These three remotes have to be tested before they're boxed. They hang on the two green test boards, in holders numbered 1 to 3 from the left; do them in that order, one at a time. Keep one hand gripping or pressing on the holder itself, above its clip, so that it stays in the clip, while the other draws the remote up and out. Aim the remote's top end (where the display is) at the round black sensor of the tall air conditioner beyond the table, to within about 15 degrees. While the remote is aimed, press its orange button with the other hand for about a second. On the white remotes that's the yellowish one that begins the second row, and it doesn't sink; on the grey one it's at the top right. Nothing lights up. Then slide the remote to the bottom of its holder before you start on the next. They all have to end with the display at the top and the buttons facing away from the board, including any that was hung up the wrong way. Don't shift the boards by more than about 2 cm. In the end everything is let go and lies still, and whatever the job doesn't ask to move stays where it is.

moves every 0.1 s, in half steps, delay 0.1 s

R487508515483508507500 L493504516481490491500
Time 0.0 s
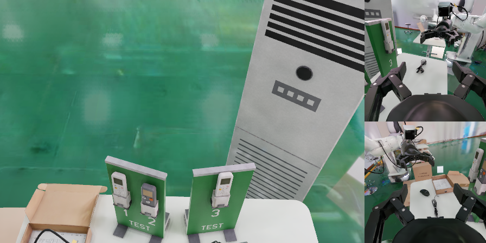C547 R513729334402512514515511598095e618720270 L490730332597512521522490403095e390720260

R472514530467514514500 L484508531461482479500
R457528539452518522487 L474514546444474470500
R450532548444522528487 L474516554433470463500
R446538548440522530476 L472520558431470459494
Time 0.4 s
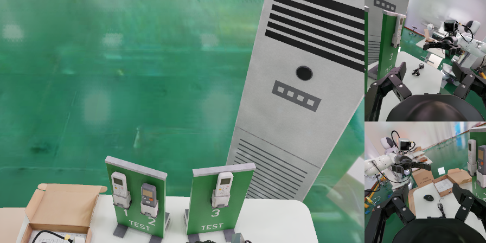C547 R507732342403506523523539589088e616724268 L486730340594504533531456416095e390722257

R448536548440520530483 L472522558431472457494
R448536550441518532475 L472520558433474453492
R448536552443518532483 L472518558436474451495
R468522530466510520490 L483514533462484471500
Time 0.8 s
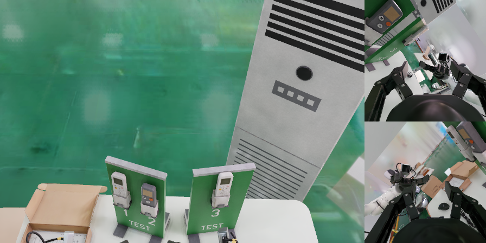C547 R497740353407499536522578559060e609733266 L480733353586495552522413456088e392725251

R488504505492502505500 L498508506490496493500
hold
hold
hold
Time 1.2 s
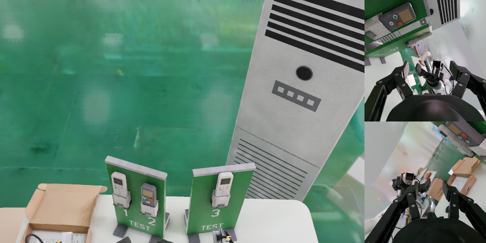C547 R494742355408497539519584551054e605736266 L479735355583495556517407466086e393727248

hold
R480518523475508514485 L486506527474490476500
R460534547450514530485 L474512554447480452500
R446540550441516538476 L471524562440478443493
R446536554443516538483 L473524560442478441493
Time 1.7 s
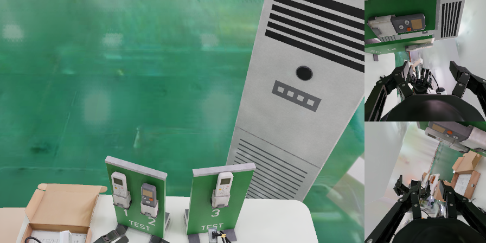C547 R488748363412495548506597522035e599741266 L474737364574491567491400497084e395730247

R444534554443514538475 L473524560447480438491
R442534556443514540483 L471526560449480434495
R439526560445514542480 L471528564451480432495
R437524559445514544487 L473526562453482430500
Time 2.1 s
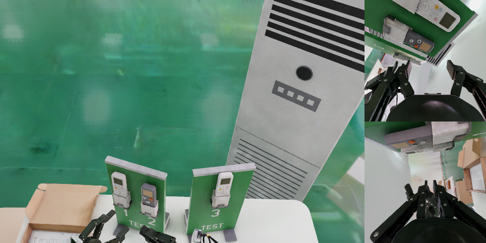C547 R479755373419494558483597485009e588747267 L468741376560488579450417525075e400735245

R433518559447512544500 L475530562455482426500
R431516559447512544500 L475530564459480427500
R433510557449512542500 L477530560465482429500
R434506553453512541500 L480526557469484431500
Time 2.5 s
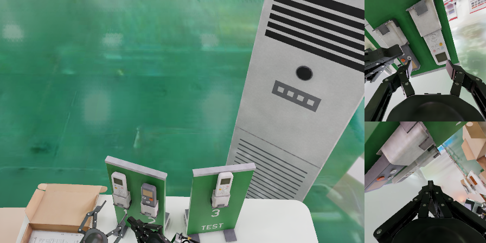C547 R466762387428497569449570450000e572752272 L461748391540489591411472535073e409743246

R449500538468510530500 L485520541480488452500
R462494523480506521500 L492510525488492469500
R483496513489502509500 L493504514495496486500
R496498506496500504500 L498500504
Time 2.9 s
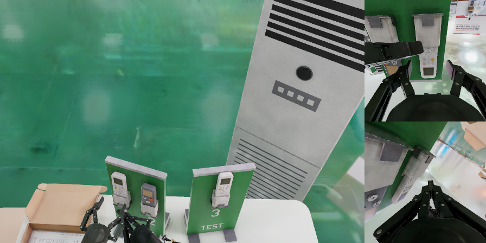C547 R458762393431498573437551442000e563752274 L459752397531490594405499531073e415747248

R502496504
hold
hold
hold
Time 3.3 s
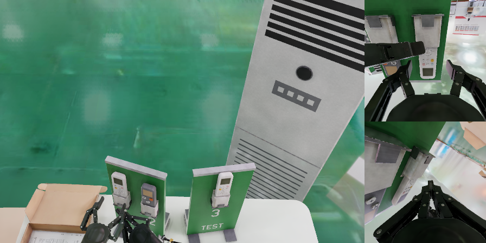C547 R459762393431498573437552442000e563751277 L459751397531490595405499531073e416747250

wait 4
R499500516 L507500519
R496502530 L515498537
R493498536 L521492544502502498493
R493494536 L521490542502502498493
R496494530 L518490533502500500487
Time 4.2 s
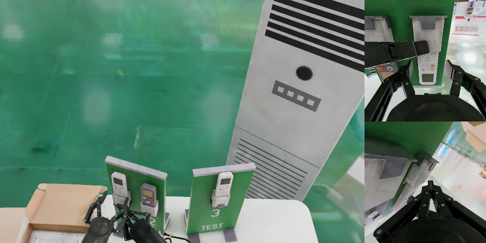C547 R458763399431499573437552442000e562749282 L461751405531490594405500531068e418748255

R496494522 L516490525502500500490
R499496512 L509498513500502500468
R503496510 L504500504500502500472
R505496508 L500496502502500502483
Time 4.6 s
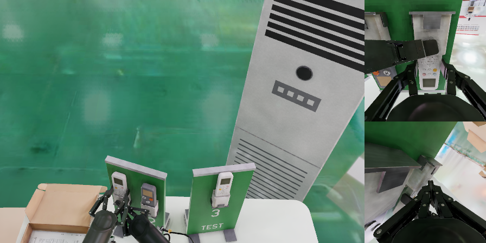C547 R457763401431498572438552441000e562746287 L463750408531489594405500532047e420748259

R506496506 L500494500502500500486
R506496506 L498474496508500499486
R506496506 L497454490512500497486
R506496506 L497438488516500495490
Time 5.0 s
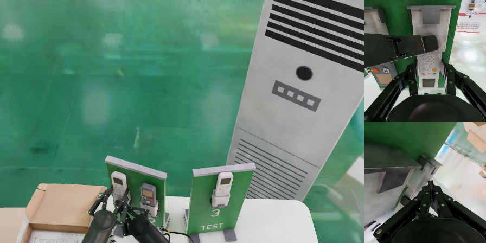C547 R457763401431498572438552441000e561746287 L462746407531484594405499531047e420748259

R506496506 L497432486519500493490
R506496506 L497432488514500495490
R506496506 L499436490510500497490
R506496506 L495452486
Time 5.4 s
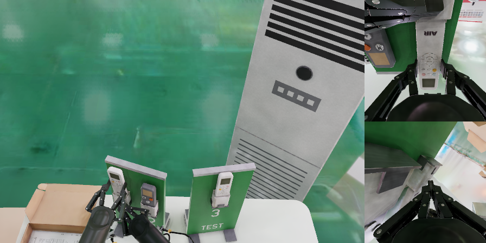C547 R457763401431498572438552441000e562746287 L462732404530474592405500531047e420748257

R506496506 L491472481
R508496471e524512476 L486490469e472492468
R511498435e536526443 L481500456e473492460
R505508434496492506500 L474506474512496501490
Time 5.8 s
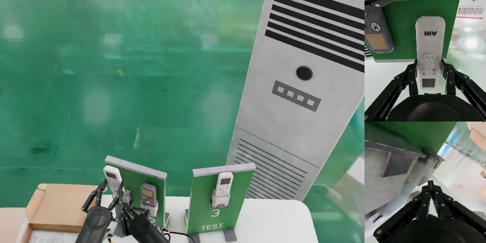C547 R457759396431496573437553443000e565747286 L460729398530473591405500531047e419748255

R503512454493486510500 L466504495526492500490
R503472462499478510500 L453488486538484525490
R498450452501470512500 L436462469548474550490
R499442454506470506500 L425458458543470563490
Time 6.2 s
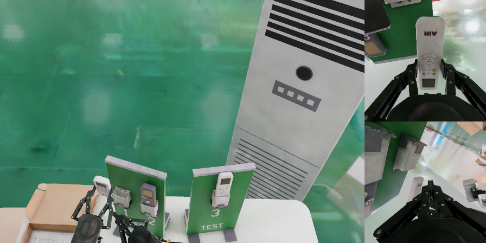C547 R455756385421492560442543430000e573744287 L447730394525457586405474515047e421748260

R499442460508472503500 L435456453537470573490
R493440459506474502500 L434458449534468577490
R491442461504476500500 L432464449532466577490
R487440461502474498500e529440546 L440460447530464577490
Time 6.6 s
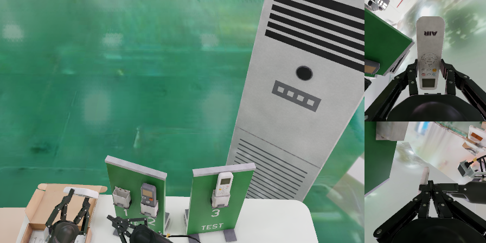C547 R453744376411488544455543421000e581733297 L435722384531451581433428481047e416744262

R487438463504474496500 L442460447530462577490
R484428469504476496500 L452468446531458571490
R478426468500476496500 L460466449533454567490
R476426476498476496500 L481468458528448552490
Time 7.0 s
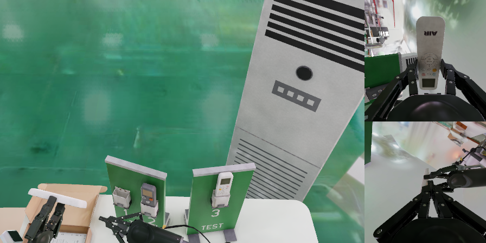C547 R449730368404490527471542414000e583721307 L424713374532447579491416447047e411743253

R473426482498478498500 L494470469525444538490
R471434490498482498500 L515484483517446511490
R469444492496484498500 L526490498513448493490
R472458500494488498500 L538494507506454476490
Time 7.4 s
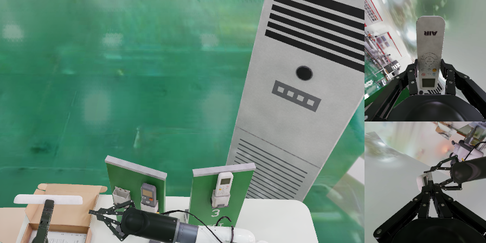C547 R445718367402491516482539410000e581709314 L425706370512440579528426439047e421749243

R472464500494492500500 L539496513502458468490
R476476500494494500500 L541496515501466464490e581516522
R480482502494494500500 L535496519499472462490
R486490503 L517494515498478470490
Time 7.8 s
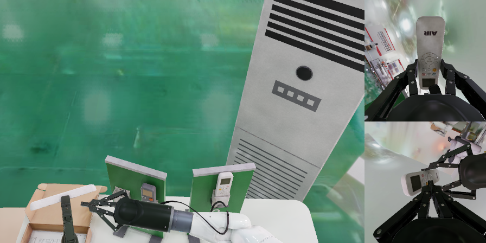C547 R441711368401492511486535407000e576703318 L433705373479439577532422447047e444756243

R488494497498496500500 L511498515498484478490e492492582
R494504496 L501492508501494488490
R496506494 L494486502
R496508494 L498492498
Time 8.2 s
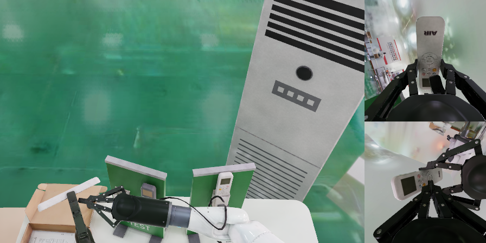C547 R440709369401492510488534407000e573702319 L435705375464444575527417451047e444756254

R498508496 L500496498
R500506498
R498504498
R498504498
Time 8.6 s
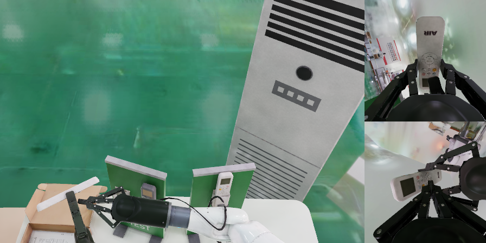C547 R439710368401492510488534407000e572702319 L435705375464444575527417451047e444756254

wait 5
R496494506496500500500
R489488509494500502500
R489480511
R489482509 Le485494517
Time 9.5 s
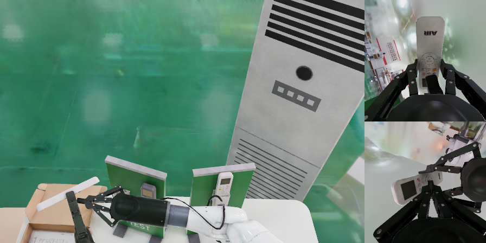C547 R438709370401493510488531406000e571702320 L435705375464444575527417451047e443756254

R491484511 Le482494521
R491486509 L494498502
R494490504
R498492502
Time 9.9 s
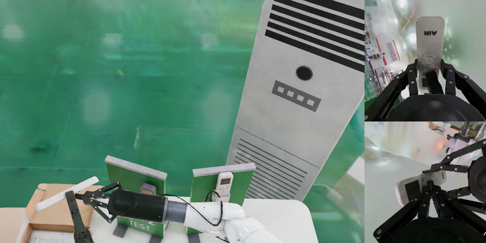C547 R437708372401492510488530405000e568701320 L435704375464444575527417450047e441755256

R500492502 L504502500
R500490504 Le489496515
R500490504 Le489494515
R500488504
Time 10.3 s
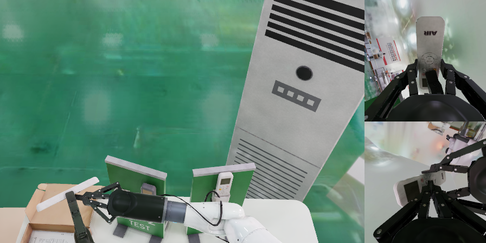C547 R437708371401493509489531405000e568701321 L435705374464444575527417451047e440755257

R500490504
R500492504
R500492504
R500492504
R506500496
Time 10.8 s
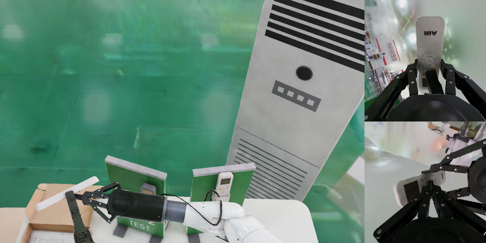C547 R436708371401493509489531406000e568701320 L435704374464444574527417450047e440754258

R511508487 L502504502
R529516482502500500500 L502504502
R545530483504502496500 L496502502
R541530489 L499512510503516486490
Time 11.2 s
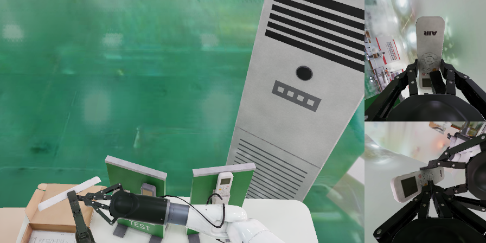C547 R441707369401491510488533406000e573701319 L436705375465444575527417451047e438754258

R528528500 L508522521504534472490
R520526502500502496500 L518532533505550460490
R518528497 L521540540504558450490e433478509
R518526499 L525540544502558450490
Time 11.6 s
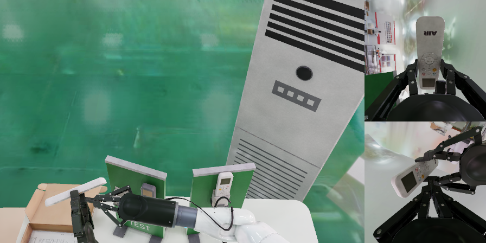C547 R445709370401492512486534407000e577701318 L440713381477451584481418446047e430752258

R514526499 L527534546500556448490
R509528493498500496500 L529532546496554448490
R507528492 L531530544494554445490
R508528495 L533528543490552445490
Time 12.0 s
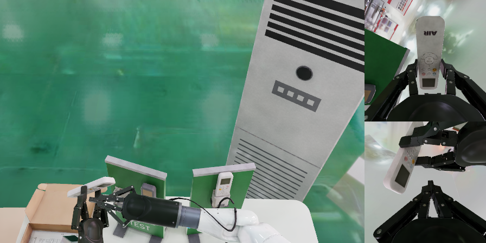C547 R447710371401492512486533407000e578702318 L447721391495459591428438468047e419746262

R508530495498500496500 L533526543486550447490
R508534495498500494500 L535522539482548446490
R510534495498500494500 L535518539480548446490
R512534497498500494500e513514491 L533514535478544452490
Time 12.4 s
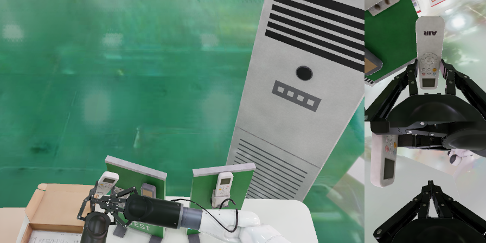C547 R448712371401493513485533407000e579703317 L456729399515470594403476508047e409739266

R512534497498500494500e513514491 L528508530479538460490
R512536499498502494500 L516500521484526471490
R510530499 L509496515491516487490
R506522494 L504492506498508494490
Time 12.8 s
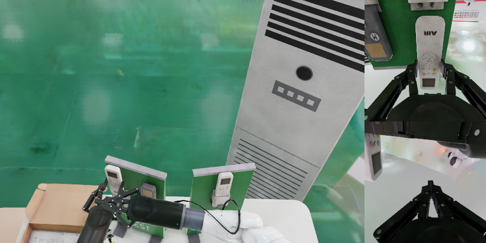C547 R450715372401495515485533407000e581704316 L461731403530478593405501531047e403731270

R503520492 L500492502
R503518492 L500492500
R503518492 L504494500
R500514494 L502494500
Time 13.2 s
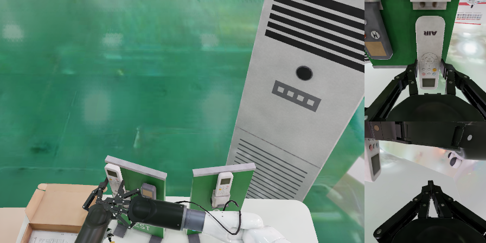C547 R450716372401495515485533407000e581704316 L461731404530478593405501531047e402730271

R500510494 L502494500
R500506496 L500494500
hold
hold
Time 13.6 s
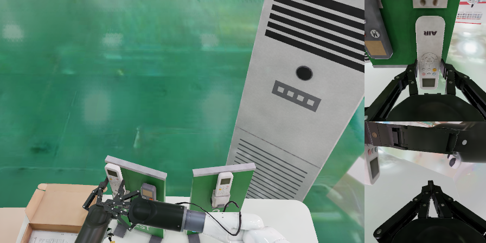C547 R450717371401496514485533407000e581704316 L461731404530477593405501531047e402730271

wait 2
L502510502
L504520504500502502490
L505520508
L505510512
L503512510
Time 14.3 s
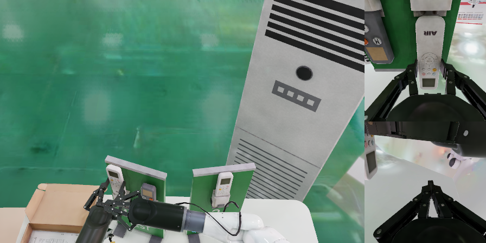C547 R450717371401496514485533407000e581704316 L462734405531477592405500532047e404731272

L504520504498500500490
L504530502496500502490
L502542502492500503490
L502552504490500503490
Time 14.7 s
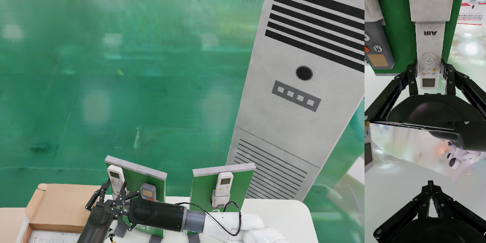C547 R450717371401496514485533407000e581704316 L462739406532480593405500532047e406732273

L500554506492500503490
L500550506492500503490
L506540504494500502490
L502528502
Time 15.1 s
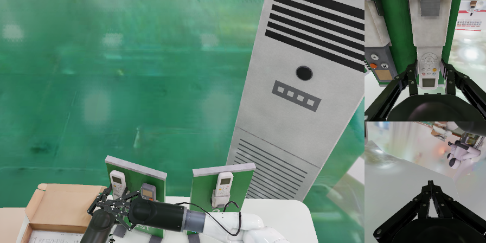C547 R450717371401496514485533407000e581704316 L462748407532486594405500532047e407733274

L504518500
L502508500498500502527
L500506498498500502527
L492504495498498500520
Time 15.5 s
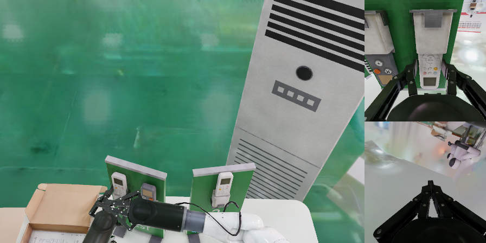C547 R450717371401496514485533407000e581704316 L464750407532486594405500533068e408734274

L488506493
L486512477
L481514462
L478518452
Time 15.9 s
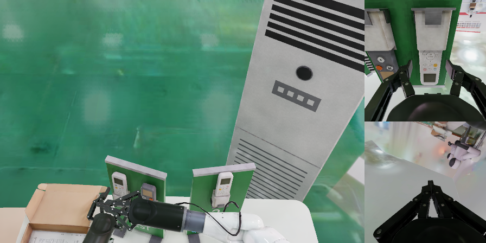C547 R450717371401496514485533407000e582705316 L462750403532486594405500532072e406734271

L476518450
R521524510508510501500 L495514458
R545550517516520501500 L515510467500502502500
R576582528516530501500 L518504475500502498500
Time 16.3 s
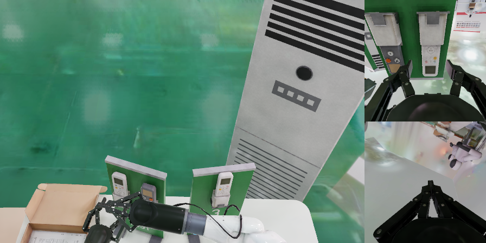C547 R454721372402494520479540411000e585710311 L462751394532486594405500532072e403734265

R592594533518534501500 L516500477500502498500e504510480
R596606531516534501500 L517496481500502496500
R592606527516534501500 L517500485
R584608524516538501500 L531502488502500498500
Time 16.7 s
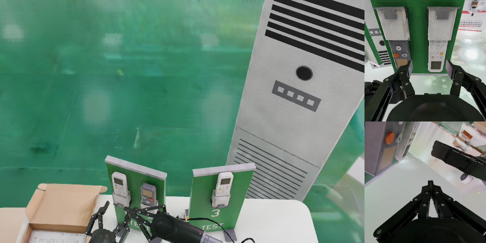C547 R473739380410488542459555427000e590727297 L465749391533484593406501534072e405736263

R575610522514540503500 L539504493
R539606509506538504500 L569516491502500500500
R512596503502538506500 L589524493
R490562495497524508500 L577526492500500500500
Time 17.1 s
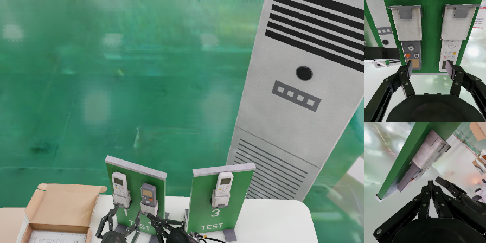C547 R485757385424483563442562447000e585741285 L475749389533482593406499533072e409740263

R479534492493512508500 L552522496
R488500499498506506500 L522514498
R496498500 L510506497
L500506498
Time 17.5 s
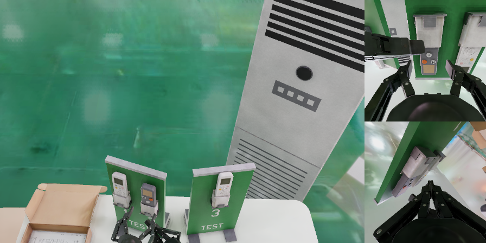C547 R483764384430483570436559451000e577748278 L484752389533481593406499533072e417745264

R500498504 L500506500
R500498504 L498506500
R500496502 L498506500
R500496502 L498506500
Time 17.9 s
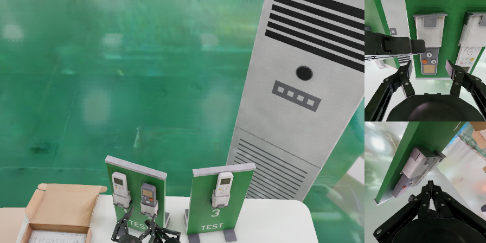C547 R483764384431482570435558451000e576748278 L484752389533481593406499533072e417745264

L498504500
hold
hold
hold
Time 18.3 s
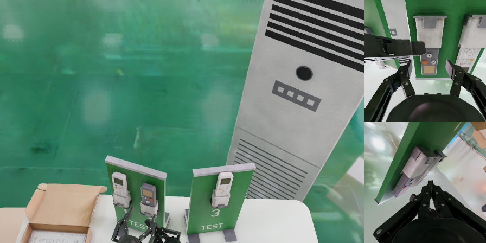C547 R483764384431482570435558451000e576748279 L484753388533482593406499533072e417745264

hold
R499498518 L507498519
R497496534 L513494537
R489492535 L517486545500500500494
R486490531 L517484543502500500494
R488492525 L514488533502500498487
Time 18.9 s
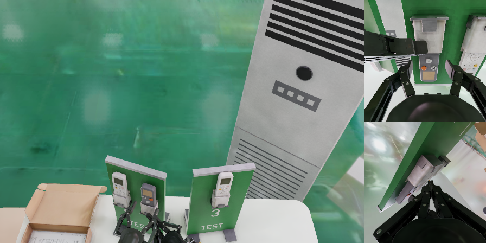C547 R484764392431483571435558451000e572747283 L486752396532483593405499533068e420745268

R491492519 L514490525500500498490
R495494512 L511494513500502500468
R501494510 L506494504502500500472
R503496508 L504494500502500500483
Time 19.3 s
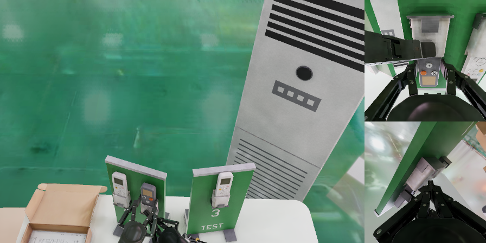C547 R482763393430483569436558450000e568746287 L487751400532482593405499533046e422745271

R503496508 L506492498502500500487
R505496508 L502472494508502497487
R506496506 L501454490514502495487
R506496506 L501438486518500495490
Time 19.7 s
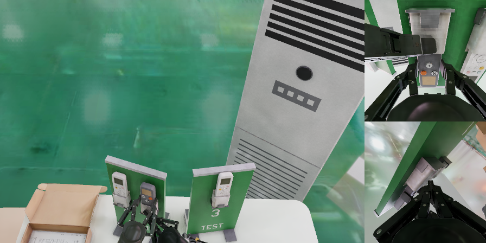C547 R481763393430482569436558450000e568746287 L486747399532477592406499533046e422745271

R508496507 L503428484519500493490
R508498507 L503428488514500495490
R508498507 L501432490512500497490
R508498507 L495450488506500498490
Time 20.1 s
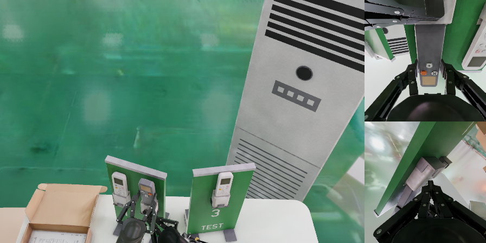C547 R481763393430482569436558450000e568746286 L487735396531468589405499533046e422745271

R506498506 L491466481
R508500471 L486488469
R509504434 L481500458
R497500440504494494500 L471492464509486515490
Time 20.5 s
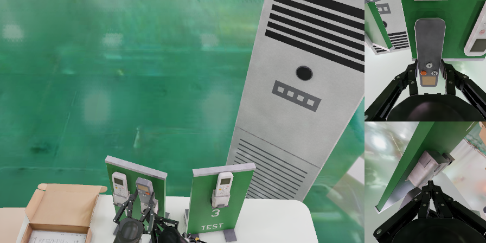C547 R482760390431480570434558452000e571746285 L485729391531466589405499533046e419744268

R478488466509486489500 L464478473520472532490
R461446481517480487500 L452468472525460542490
R453430480519476483500 L444464466526452552490
R453428478519476483500e544448551 L438464465524448554490
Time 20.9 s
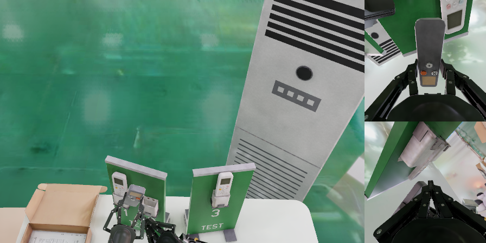C547 R475752383422480559446568450000e580742286 L474724384517459590407463501046e420747261

R459430481519478483500 L436464465522448556490
R459426483519480483500 L436464469518446556490
R455424481519480483500 L434464471516444557490
R450428474517482483500 L438462473512444555490
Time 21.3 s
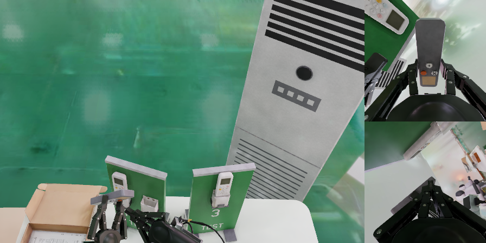C547 R466736379412483544461579453000e587731296 L459716378501450587441430460046e425751255

R448426474519484483500 L438460477510440553490
R444426470521484484500 L445456480506440551490
R440426469521486482500 L451454482502438548490
R438428467521488484500 L461454487501442540490
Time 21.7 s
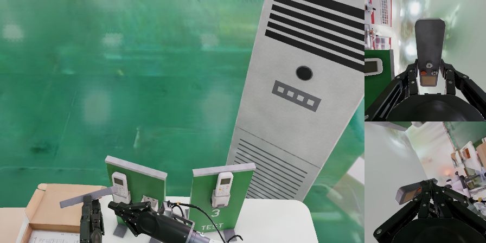C547 R454720374406488533475588460000e589719304 L446707375483444581498418443046e432753252

R440432467521490486500 L469456490501446534490
R454456474515492489500 L483466493500460522490
R466470477511494493500 L492472495501476512490e524500528
R481494487506498494500 L500484498502490504490e502496522
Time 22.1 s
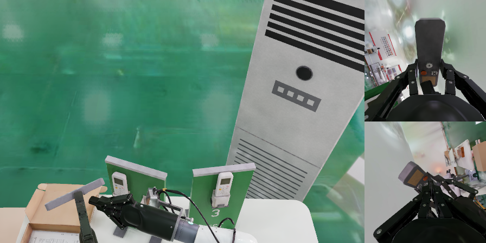C547 R446709371404491528483594469000e589710310 L442701373471440574531420448046e441755254

R489502487 L498490500
R495510492 L500496500
R497508492
R497508492 L502496500
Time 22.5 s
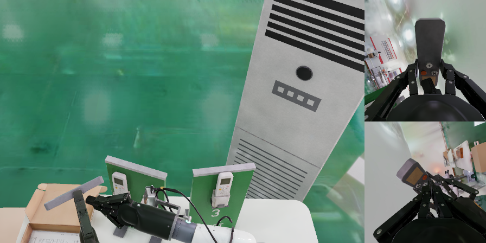C547 R445708370404492527483594470000e589709311 L441701373470440574531421448046e441755257

R497508492 L502496498
R496506494
R496506496
R498504496
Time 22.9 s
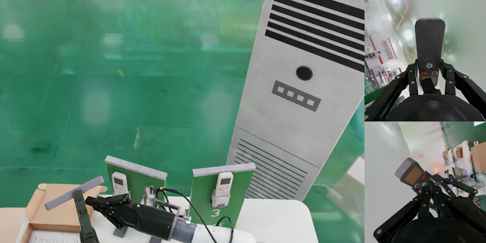C547 R445709369404492527484594471000e589709311 L441700373470439574531421448046e441755257

hold
hold
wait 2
R496494506
R491486511502498500500
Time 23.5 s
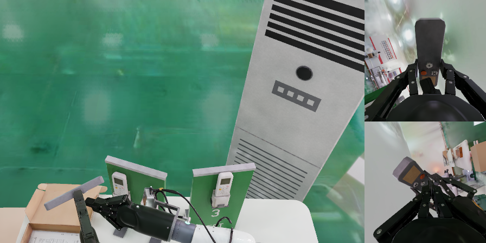C547 R444709369404492527484594470000e588709311 L441700373470439574531421447046e441755257

R489480513
R487478509
R489484507 Le489496511
R491488507 Le487496513
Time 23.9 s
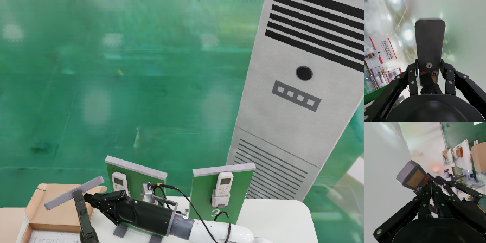C547 R443707371404492526484594471000e586707313 L441700373470439574531421447046e441755257

R494490504 L496498502
R498490502
R500492504
R498492504
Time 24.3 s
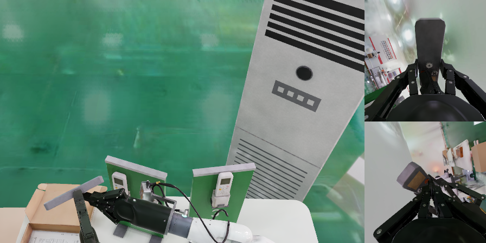C547 R442706372404492526485594471000e585707313 L441700373470439573531421447046e440754258

R498492504
R498492502
R500494504
R500494504
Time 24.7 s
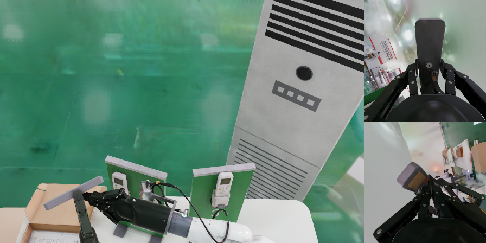C547 R442706372404492525485594471000e585706314 L441700373470439573531421447046e439754258

R500494502
R500494502 L502502502e491496507
R506502496 L504504502e491496507
R511508489 L504502502
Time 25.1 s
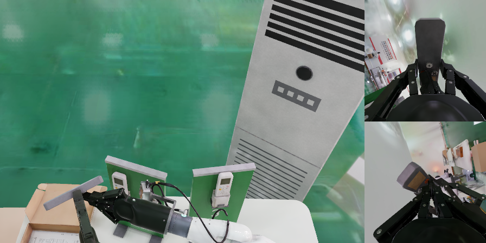C547 R442706372404492526485595471000e586707313 L441700373470439573531421447046e439754259

R528518480 L502504502
R542530475496502500500
R543526491 L505506510503518484490
R538516505496500496500 L514514523504536468490
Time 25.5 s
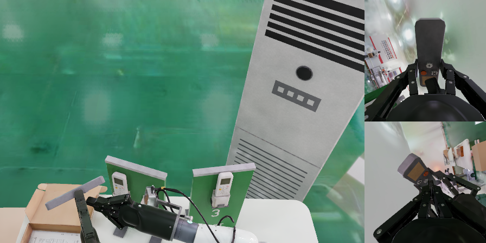C547 R447707368404491526483594471000e590708310 L442701374471440574527420446046e438754259

R536510503 L526530534503550456490
R536506499500498500500 L535542537504558446490
R531516490 L544550533500560444490
R523522486496498502500 L548554532498558444490
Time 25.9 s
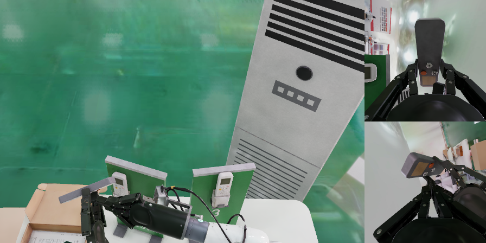C547 R454708369404492525484594470000e594707308 L450710381483448583467424445046e433752261

R514522479 L552554528496556442490
R509520481498498502500 L558554528492556441490
R501516482 L564550527488554445490
R495514486 L564548527486554447490
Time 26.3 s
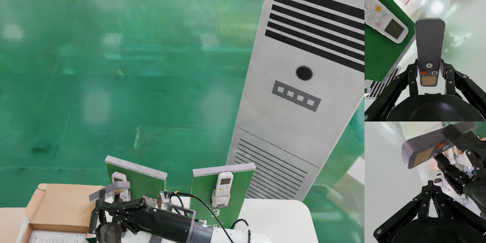C547 R456709366403490524483593468000e596708307 L461720386496456590422445470046e428750262

R487506487 L570540527484554447490
R483502489500500500500 L570534529482552450490
R479496492502498500500 L568522527479548456490
R475494492502498498500 L562514527479544464490
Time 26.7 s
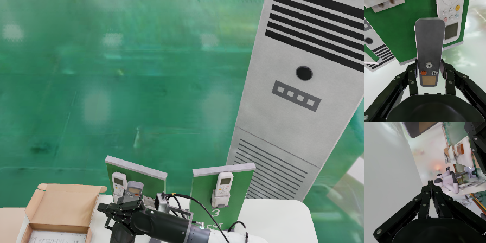C547 R453709365404490525482593469000e595709307 L478729391518466592402482512046e422747267

R480496496 L541506521486530475490
R484498493 L521500516491516487490
R492504495 L509498509496508496490
R496506494 L500498504
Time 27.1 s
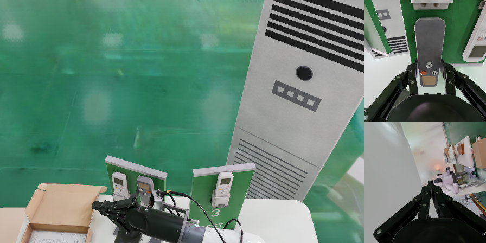C547 R450707365404490524483594470000e594709308 L486731395531471591405501532046e417742271

R497508492 L496498502
R497510492 L496496500
R499510492 L496496500
R498508496 L498496500
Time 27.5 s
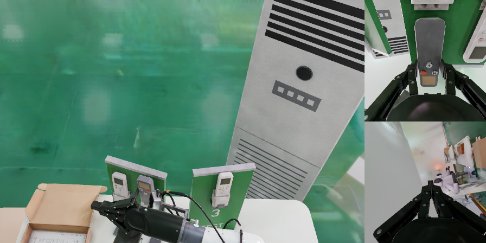C547 R450707365403490524483594470000e593708308 L486731395531471591405500533046e417741272

R500506496
R500504498
hold
hold
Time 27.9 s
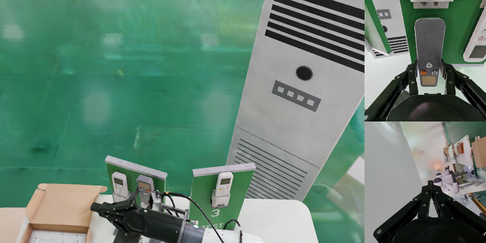C547 R450707364403490524483594469000e593709308 L486731395531471590405500533046e417742272

hold
L502512504
L505522508502498500490
L511518509
L515506509
L508510507
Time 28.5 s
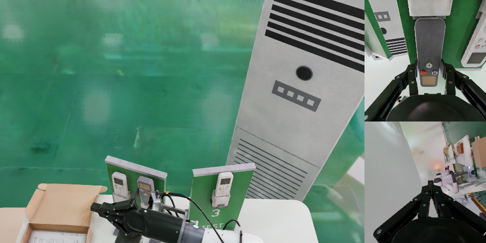C547 R450707364403490524483594469000e593709308 L486735397530470591405500531046e420743273

L506516502498500500490
L506530502494500502490
L506542502490500501490
L504550504490500503490
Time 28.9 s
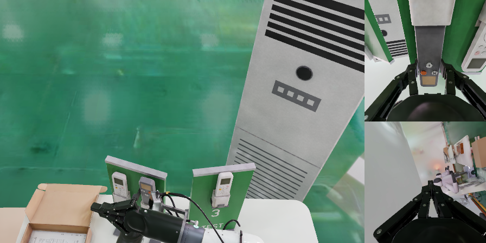C547 R450707364403490524483594469000e593709308 L487740398530473592405499531046e421743273

L506552506490502503490
L504548506490500503490
L504540504492500501490
L504528502
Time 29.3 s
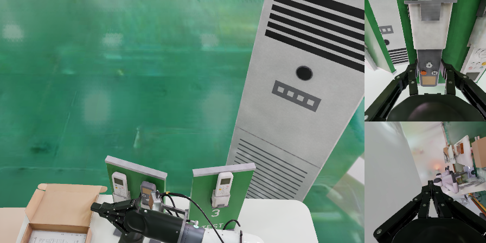C547 R450707364403490524483594469000e593709308 L487749399531480593405500531046e422744273

L504518500496500502490
L506506498498500502528
L500504500500500500528
L498506496500500500520
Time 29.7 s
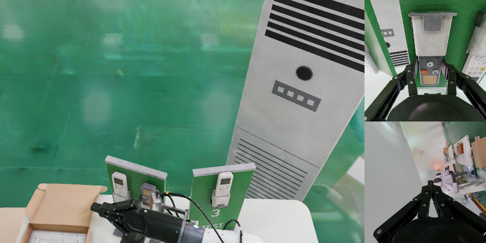C547 R450707364403490524483594469000e593709308 L487751399531481593405499531068e422744273

L501506490500500500505
L496508474
L491512459
L486518451
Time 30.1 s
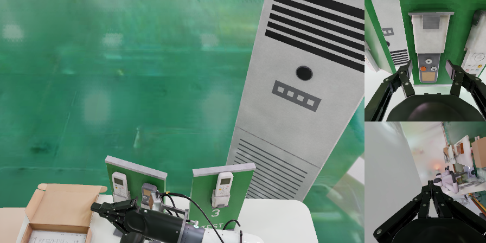C547 R450707364403490524483594469000e594709308 L487750396531480593405499531072e421744271

L484520449
R529510514520508500500 L509514465500506506500
R560520527540518499500 L534510478499510512500
R593540539550530498514 L555502486503512518488
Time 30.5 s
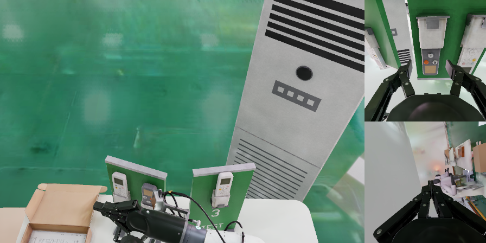C547 R455708367405486528482598487000e595715303 L488753387535482592406496534072e418744267

R611548541559538494512 L567502489504514522488
R617554539559542488521 L575502492506516525480
R616552533557544486514 L577502496508516525486
R612546527554546482520 L576502500508514525480
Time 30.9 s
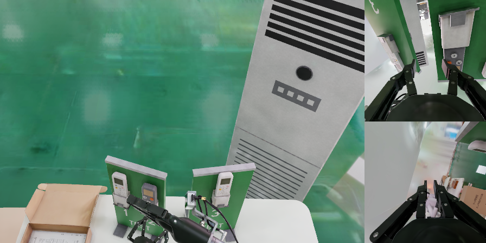C547 R479713376415474546494591540021e599730286 L502753386547485587413478543050e417742270

R609546522548548480514 L578504502508514525486
R605538520546550475521 L580502502510514523480
R601536520542552473515 L578502506510514523486
R597534517538552471521 L578502506510514523480
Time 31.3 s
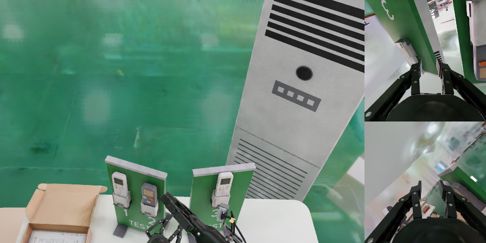C547 R503719382431468565532567567045e597742267 L518754386557489581423460549027e420741276

R595532517534554471514 L576500506512514523486e522496528
R595530519530556468520 L576498506512514523480
R591530519528556468514 L574498508512514523486
R591528521523556468509 L572494507512512521495
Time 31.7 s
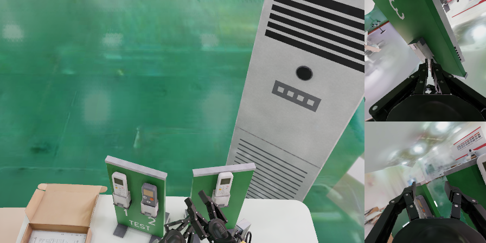C547 R525724387453464580574533559069e586751253 L532754388566492574436443551000e424739283

R589526523518556469500 L572492505512512521500
R581522522516554471500 L568490501511514519500
R572522524512552473500 L560490503511512517500
R549514518507536484500 L542492503509508513500
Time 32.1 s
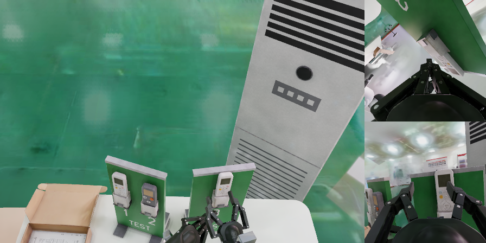C547 R544729392478462590597503525071e570756246 L545753389573496568449430551000e428736289

R529508510502520494500 L530494498505506508500
R516498505502510498500 L514500499
R506498504 L506500498
L504504498
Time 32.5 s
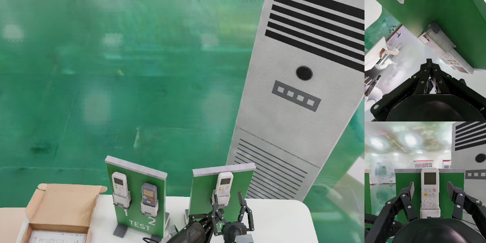C547 R547730393485461591599500516071e564757246 L548752389575497566453427550000e429734292

R500496502 L504504498
R500496500 L504504498
L502502498
hold
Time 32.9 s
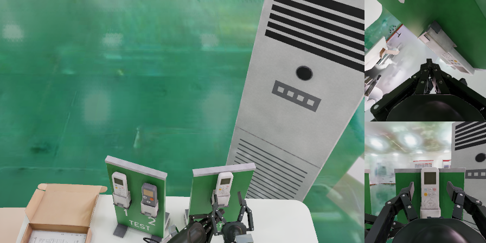C547 R547730393485461591599500516071e564757246 L549752388575497566453427550000e429734292

hold
hold
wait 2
R499492518 L503502514
R495484534 L506502531
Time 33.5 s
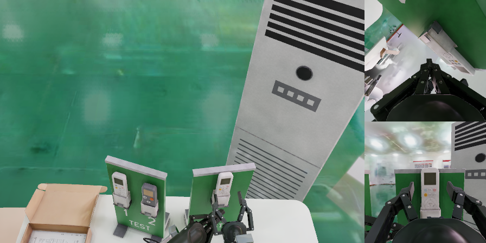C547 R547729395486461591599500516071e564757248 L548753389575498566453428551000e430734293

R495480542500500500495 L509494535
R495482540500500500495 L512490533
R496486532500500500487e516496527 L510494525
R496490524498500500489e518496521 L511492519
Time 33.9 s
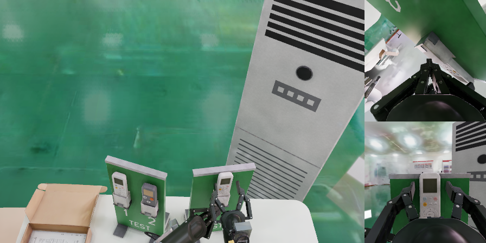C547 R545725402486461591599500516064e564757253 L549753396575498566453428551000e434732297

R505496512498500500467 L507494509
R504498504500500498472 L502494506
R500498500502500498483 L498494506
R502496498502500500485 L498494504
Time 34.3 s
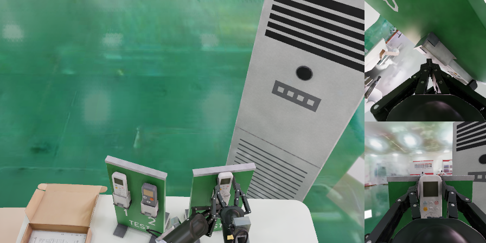C547 R546725404486461591599500516047e566756255 L551753396575498566454427551000e436731298

R503476488510500501485 L498494504
R504456478516500501485e515496511 L498494504
R506440474520500504490e517496515 L498496504
R512434473522500504490 L498496504
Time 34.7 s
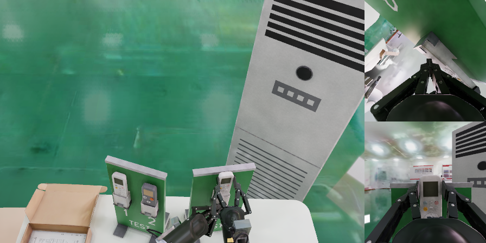C547 R546718400486453587599501516047e566756257 L551753396575498566454427551000e436731298

R508432477518502501490 L498498504
R501434482514500501490 L498498504
R504452480508500503490e520498496 L498498504
R508470479e527498482 L498498504
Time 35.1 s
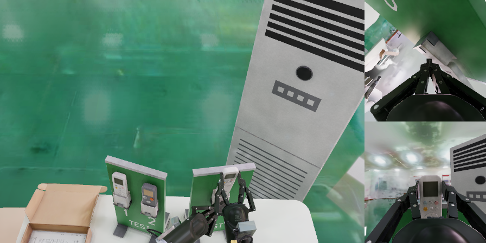C547 R547706396487444582599500516047e568756258 L551753397575498566454427551000e435731298

R511490467 L490498467
R511502457 L483500431
R494512477495486512490 L468508439512496505500
R478516502492472525490 L458506471527490510500
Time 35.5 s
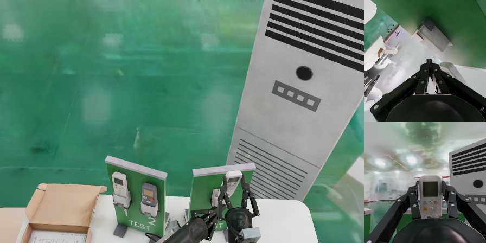C547 R547704389486444582598506520047e573755254 L547750389574494567453424545000e431735291

R463516511489460537490 L450478478545480515500
R457510513486452549490e548484532 L446468472553474520500e512556427
R453512510482452553490e540486529 L447472464550470522500
R457512509480454553490 L447474464548468528500
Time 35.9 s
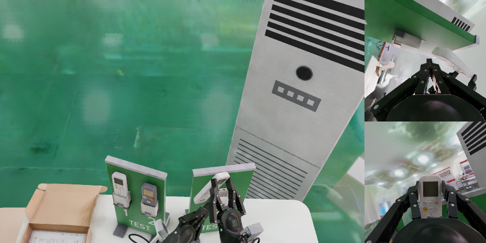C547 R537708392478447582577542548047e578754257 L533740387561476575462408502000e431744279

R450514504478456554490 L447468464544464529500
R446516504478458558490 L442460466544460531500
R440514501475458562490 L447458464540460533500
R434512501475458562490 L449452464539458535500
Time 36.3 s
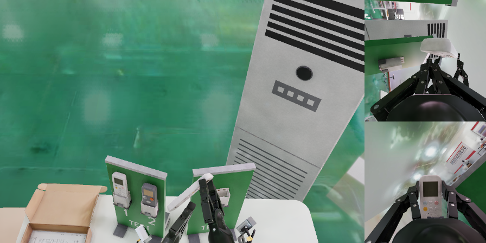C547 R525712392473451583531577555047e579753261 L519731383545463581493408462000e435751266

R430510501475462560490 L454448468533458535500
R430508503478466556490 L462446473527460534500
R444502502485476541490 L478460478516472523500
R464498503490486525490 L493476483509484515500
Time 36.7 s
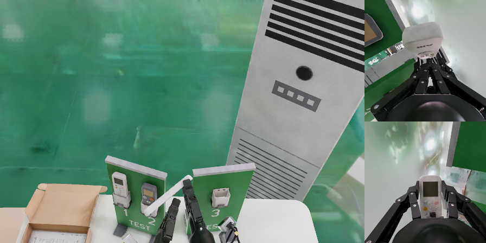C547 R510715392471454584486589544047e574754264 L508719379530454583528421446000e438754258

R486498501495494512490e501496514 L505492488504494506500e500500496
R494498500e507496511 L509498491e496498506
R508494503 L508502495
R506494500 L508500495
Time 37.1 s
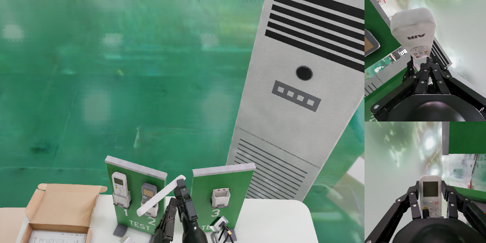C547 R508715393471454584480589541047e573753265 L508717378528453584532423445000e439755256

R504496500 L510502495
R504498500 L511504493
L508502495
L504502496
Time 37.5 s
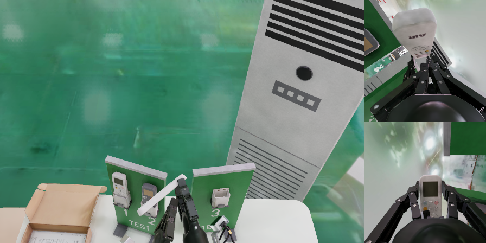C547 R508715393471454584480589542047e573753265 L509718378529453583532423445000e439755257

hold
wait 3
L494490506
L487482513498502500500
L481484517
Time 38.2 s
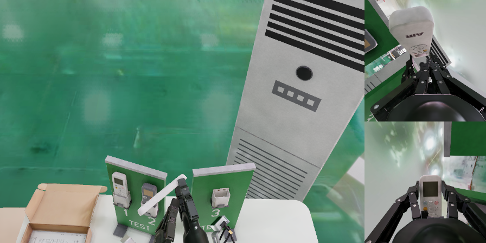C547 R509715393471454584480589542047e573753266 L508716378530454583531422445000e438754257

L483490515
Re509494511 L487494513e482492521
Re511494513 L487492513e482490523
L489492509
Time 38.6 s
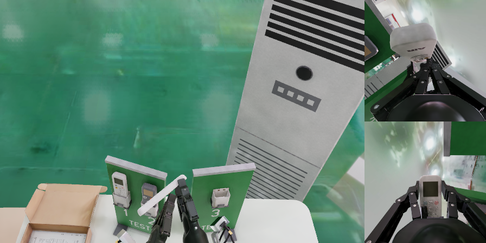C547 R508715393471454584480589542047e574753266 L506715380531454583531422446000e435753259

L492494505
L490496505
L490494505
L492494505
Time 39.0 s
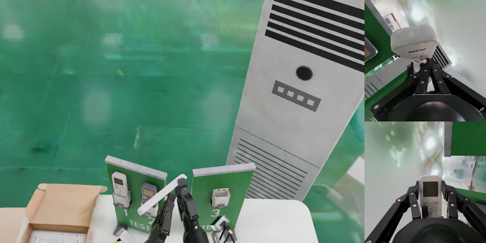C547 R508714393471454584480589542047e575753267 L506715381531454583531422446000e434753260

Re511494513 L492496503e491494515
Re513492515 L494496504e491494517
L496496502
hold
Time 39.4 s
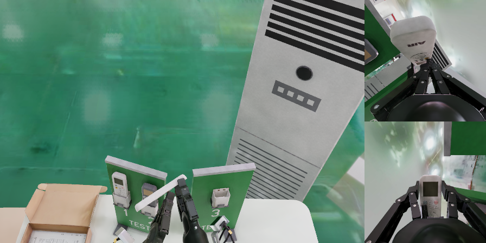C547 R508715393471454584480589542047e576752268 L505714381530454583531422446000e433752262

hold
L507506492
L515510485
L520526469
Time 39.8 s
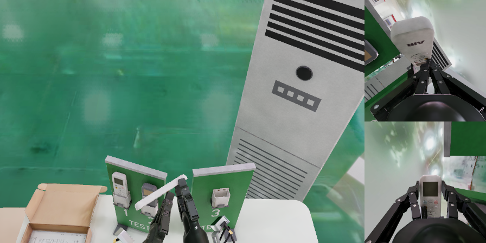C547 R509715393471454584480589542047e576752269 L505714380529453584532422446000e433752261

Re509494515 L525540456500502502500e513506487
R518494499507512481490e516494507 L521536465e505502492
R546488503517528459490 L513518483
R564490501522540442490 L511512491
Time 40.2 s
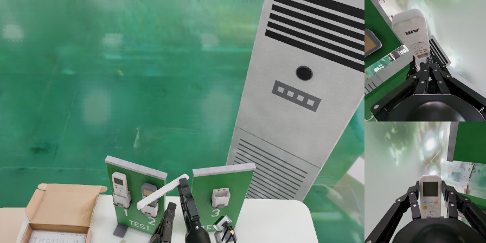C547 R514713393473453584498587549047e578751269 L506718375529453583532423445000e434753259

R568494499525548430490 L515516489
R574490500526550428490 L517514489
R572490497524550428490 L519514491498504502500e493496510
R570488499522552427490 L519512493498506502500e491494511
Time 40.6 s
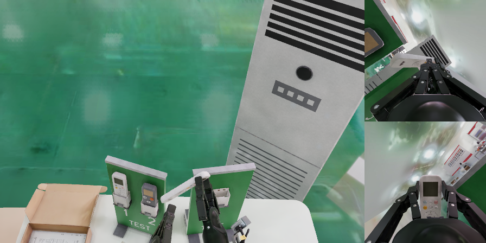C547 R527710394478450584554565553047e582751265 L507720374529453583532422445000e435753259

R568488501520554427490 L514510497
R564488501517550433490 L515510493498504502500
R560490503513546439490 L517510491496506502500
R542494503507534458490 L515512491496504502500
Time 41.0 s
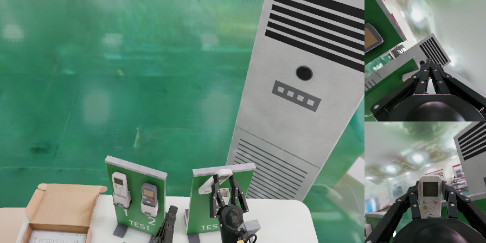C547 R543707395484448584594517529047e584751261 L508720373531454583531422445000e434753260

R524498500504520476490 L513514491
R504502498501508490490 L513512493
L512508495e497496510
R494502498e506496506 L512508495e497496510
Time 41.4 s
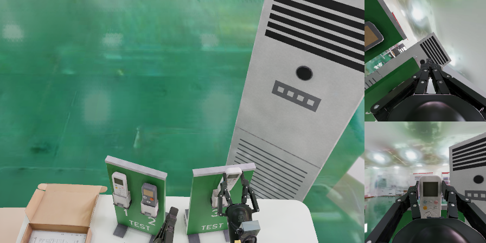C547 R548706395487448584599500516047e584751259 L509721372531455584531422446000e433753259

R496500498e506496506 L510506497
R496496500 L510508497
L508506497
L506504498
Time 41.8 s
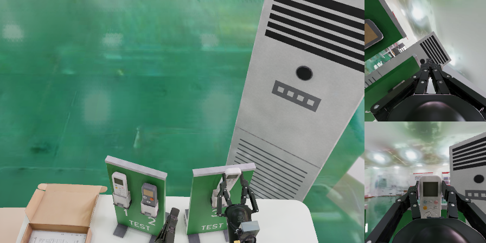C547 R548706395487448584599501516047e584751259 L509722372532455583531421446000e433752260

hold
hold
hold
hold
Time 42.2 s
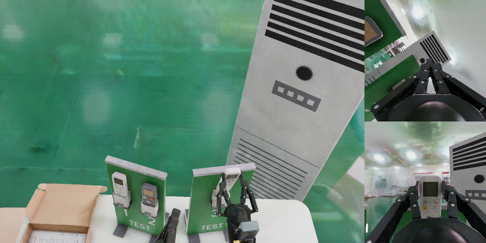C547 R548706395487448584599501516047e584751259 L510722372532455583530421446000e433752260

R500512494
R501522488496498498490
R498522500494498498490
R497516512494500498490
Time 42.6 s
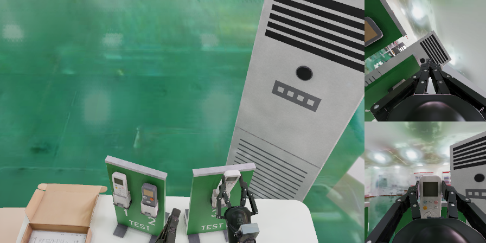C547 R547708394486449585599501517047e585751259 L510722372532455583531421446000e433752260

R499516514494500500490
R501516508496500500490
R500526506494500500490
R497536508492500499490 Le495496512
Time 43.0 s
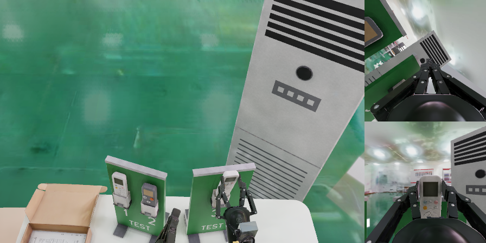C547 R547712396486453587599500516047e585751258 L510722372532455583531421446000e433752261

R497548510488500499490 Le495496514
R497554512488500499490
R499548514488500499490
R497540514488500499490
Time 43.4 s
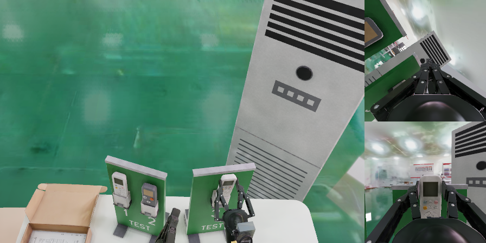C547 R547720398485459590599500516047e585751258 L510722372532455583531421446000e432752262

R497526508492500499490
R500516502e510496503
R500510500498500500526e510494505
R502504502498500500525
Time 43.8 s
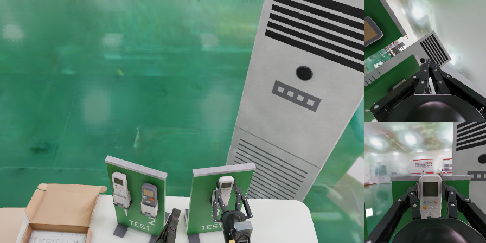C547 R546725400485463592599500516049e585751257 L510722372532455583531421446000e432752262

R500504496498500500519
R501506490500500500505
R506518476
R507524462 Le495496512
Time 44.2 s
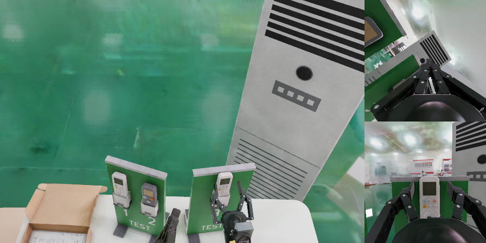C547 R547725398485462591599501516071e586751256 L510722372532455583531421446000e432752262

R507530454 Le495496512
R506528450
R504522470500500498500 L500500502500500498540
R505514490502500496500 L502502502500502500540
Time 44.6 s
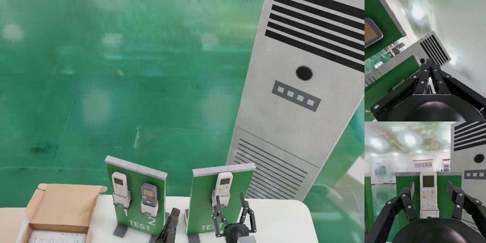C547 R548729390485462591599500516071e588750251 L510722372532455584530421446010e432751263

R502508496500500498500 L502498498500500500540
R497502492 L500498496500500500540
R496506494 L500502498498502498530
R500508498 L500502500498500500517
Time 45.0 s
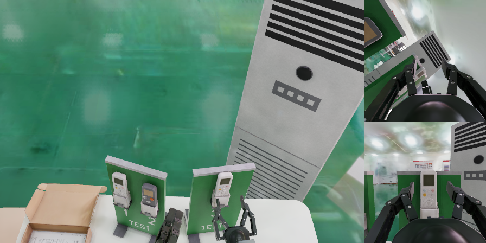C547 R548729389485461591599499516071e588750250 L510722372532455583530421446068e432751263

R500506500 L500502500500500500505
R500506500 L500502500
R502506500
R502506500
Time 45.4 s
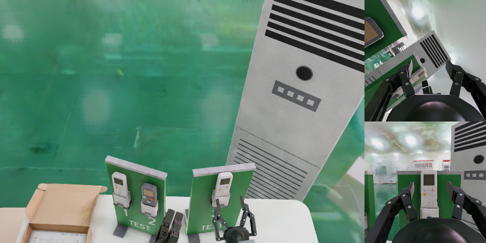C547 R548729389485461591599499516071e588750250 L510722372532455583530421446072e432751263

R500504498
hold
hold
hold
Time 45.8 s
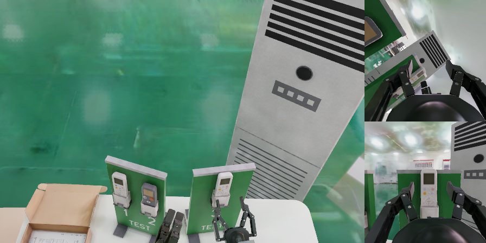C547 R548730389485462591599499516071e588750250 L510722372532455583530421446072e432751264

hold
hold
hold
hold
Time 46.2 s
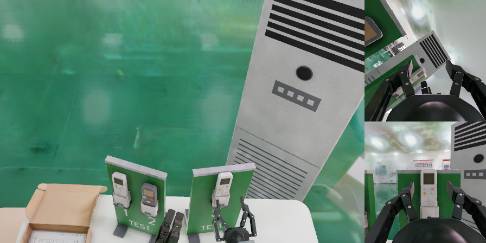C547 R548730388485462591599499516071e588750250 L510722372532455583530421446072e432751264

hold
hold
hold
hold
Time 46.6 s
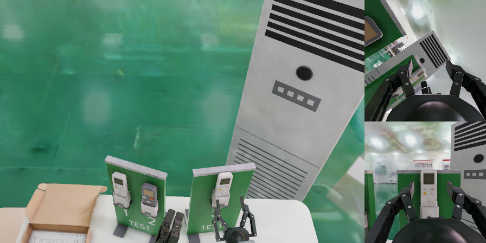C547 R548730388485462591599499516071e588750250 L510722372532455583530421446072e432751264

hold
hold
hold
hold
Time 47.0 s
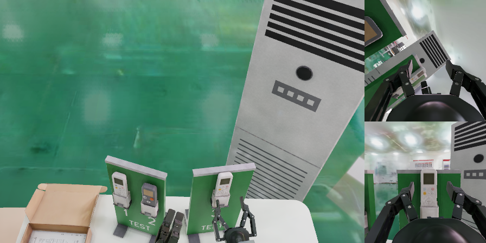C547 R548730388485462591599499516071e588750250 L510722372532455583530421446072e432751264

done
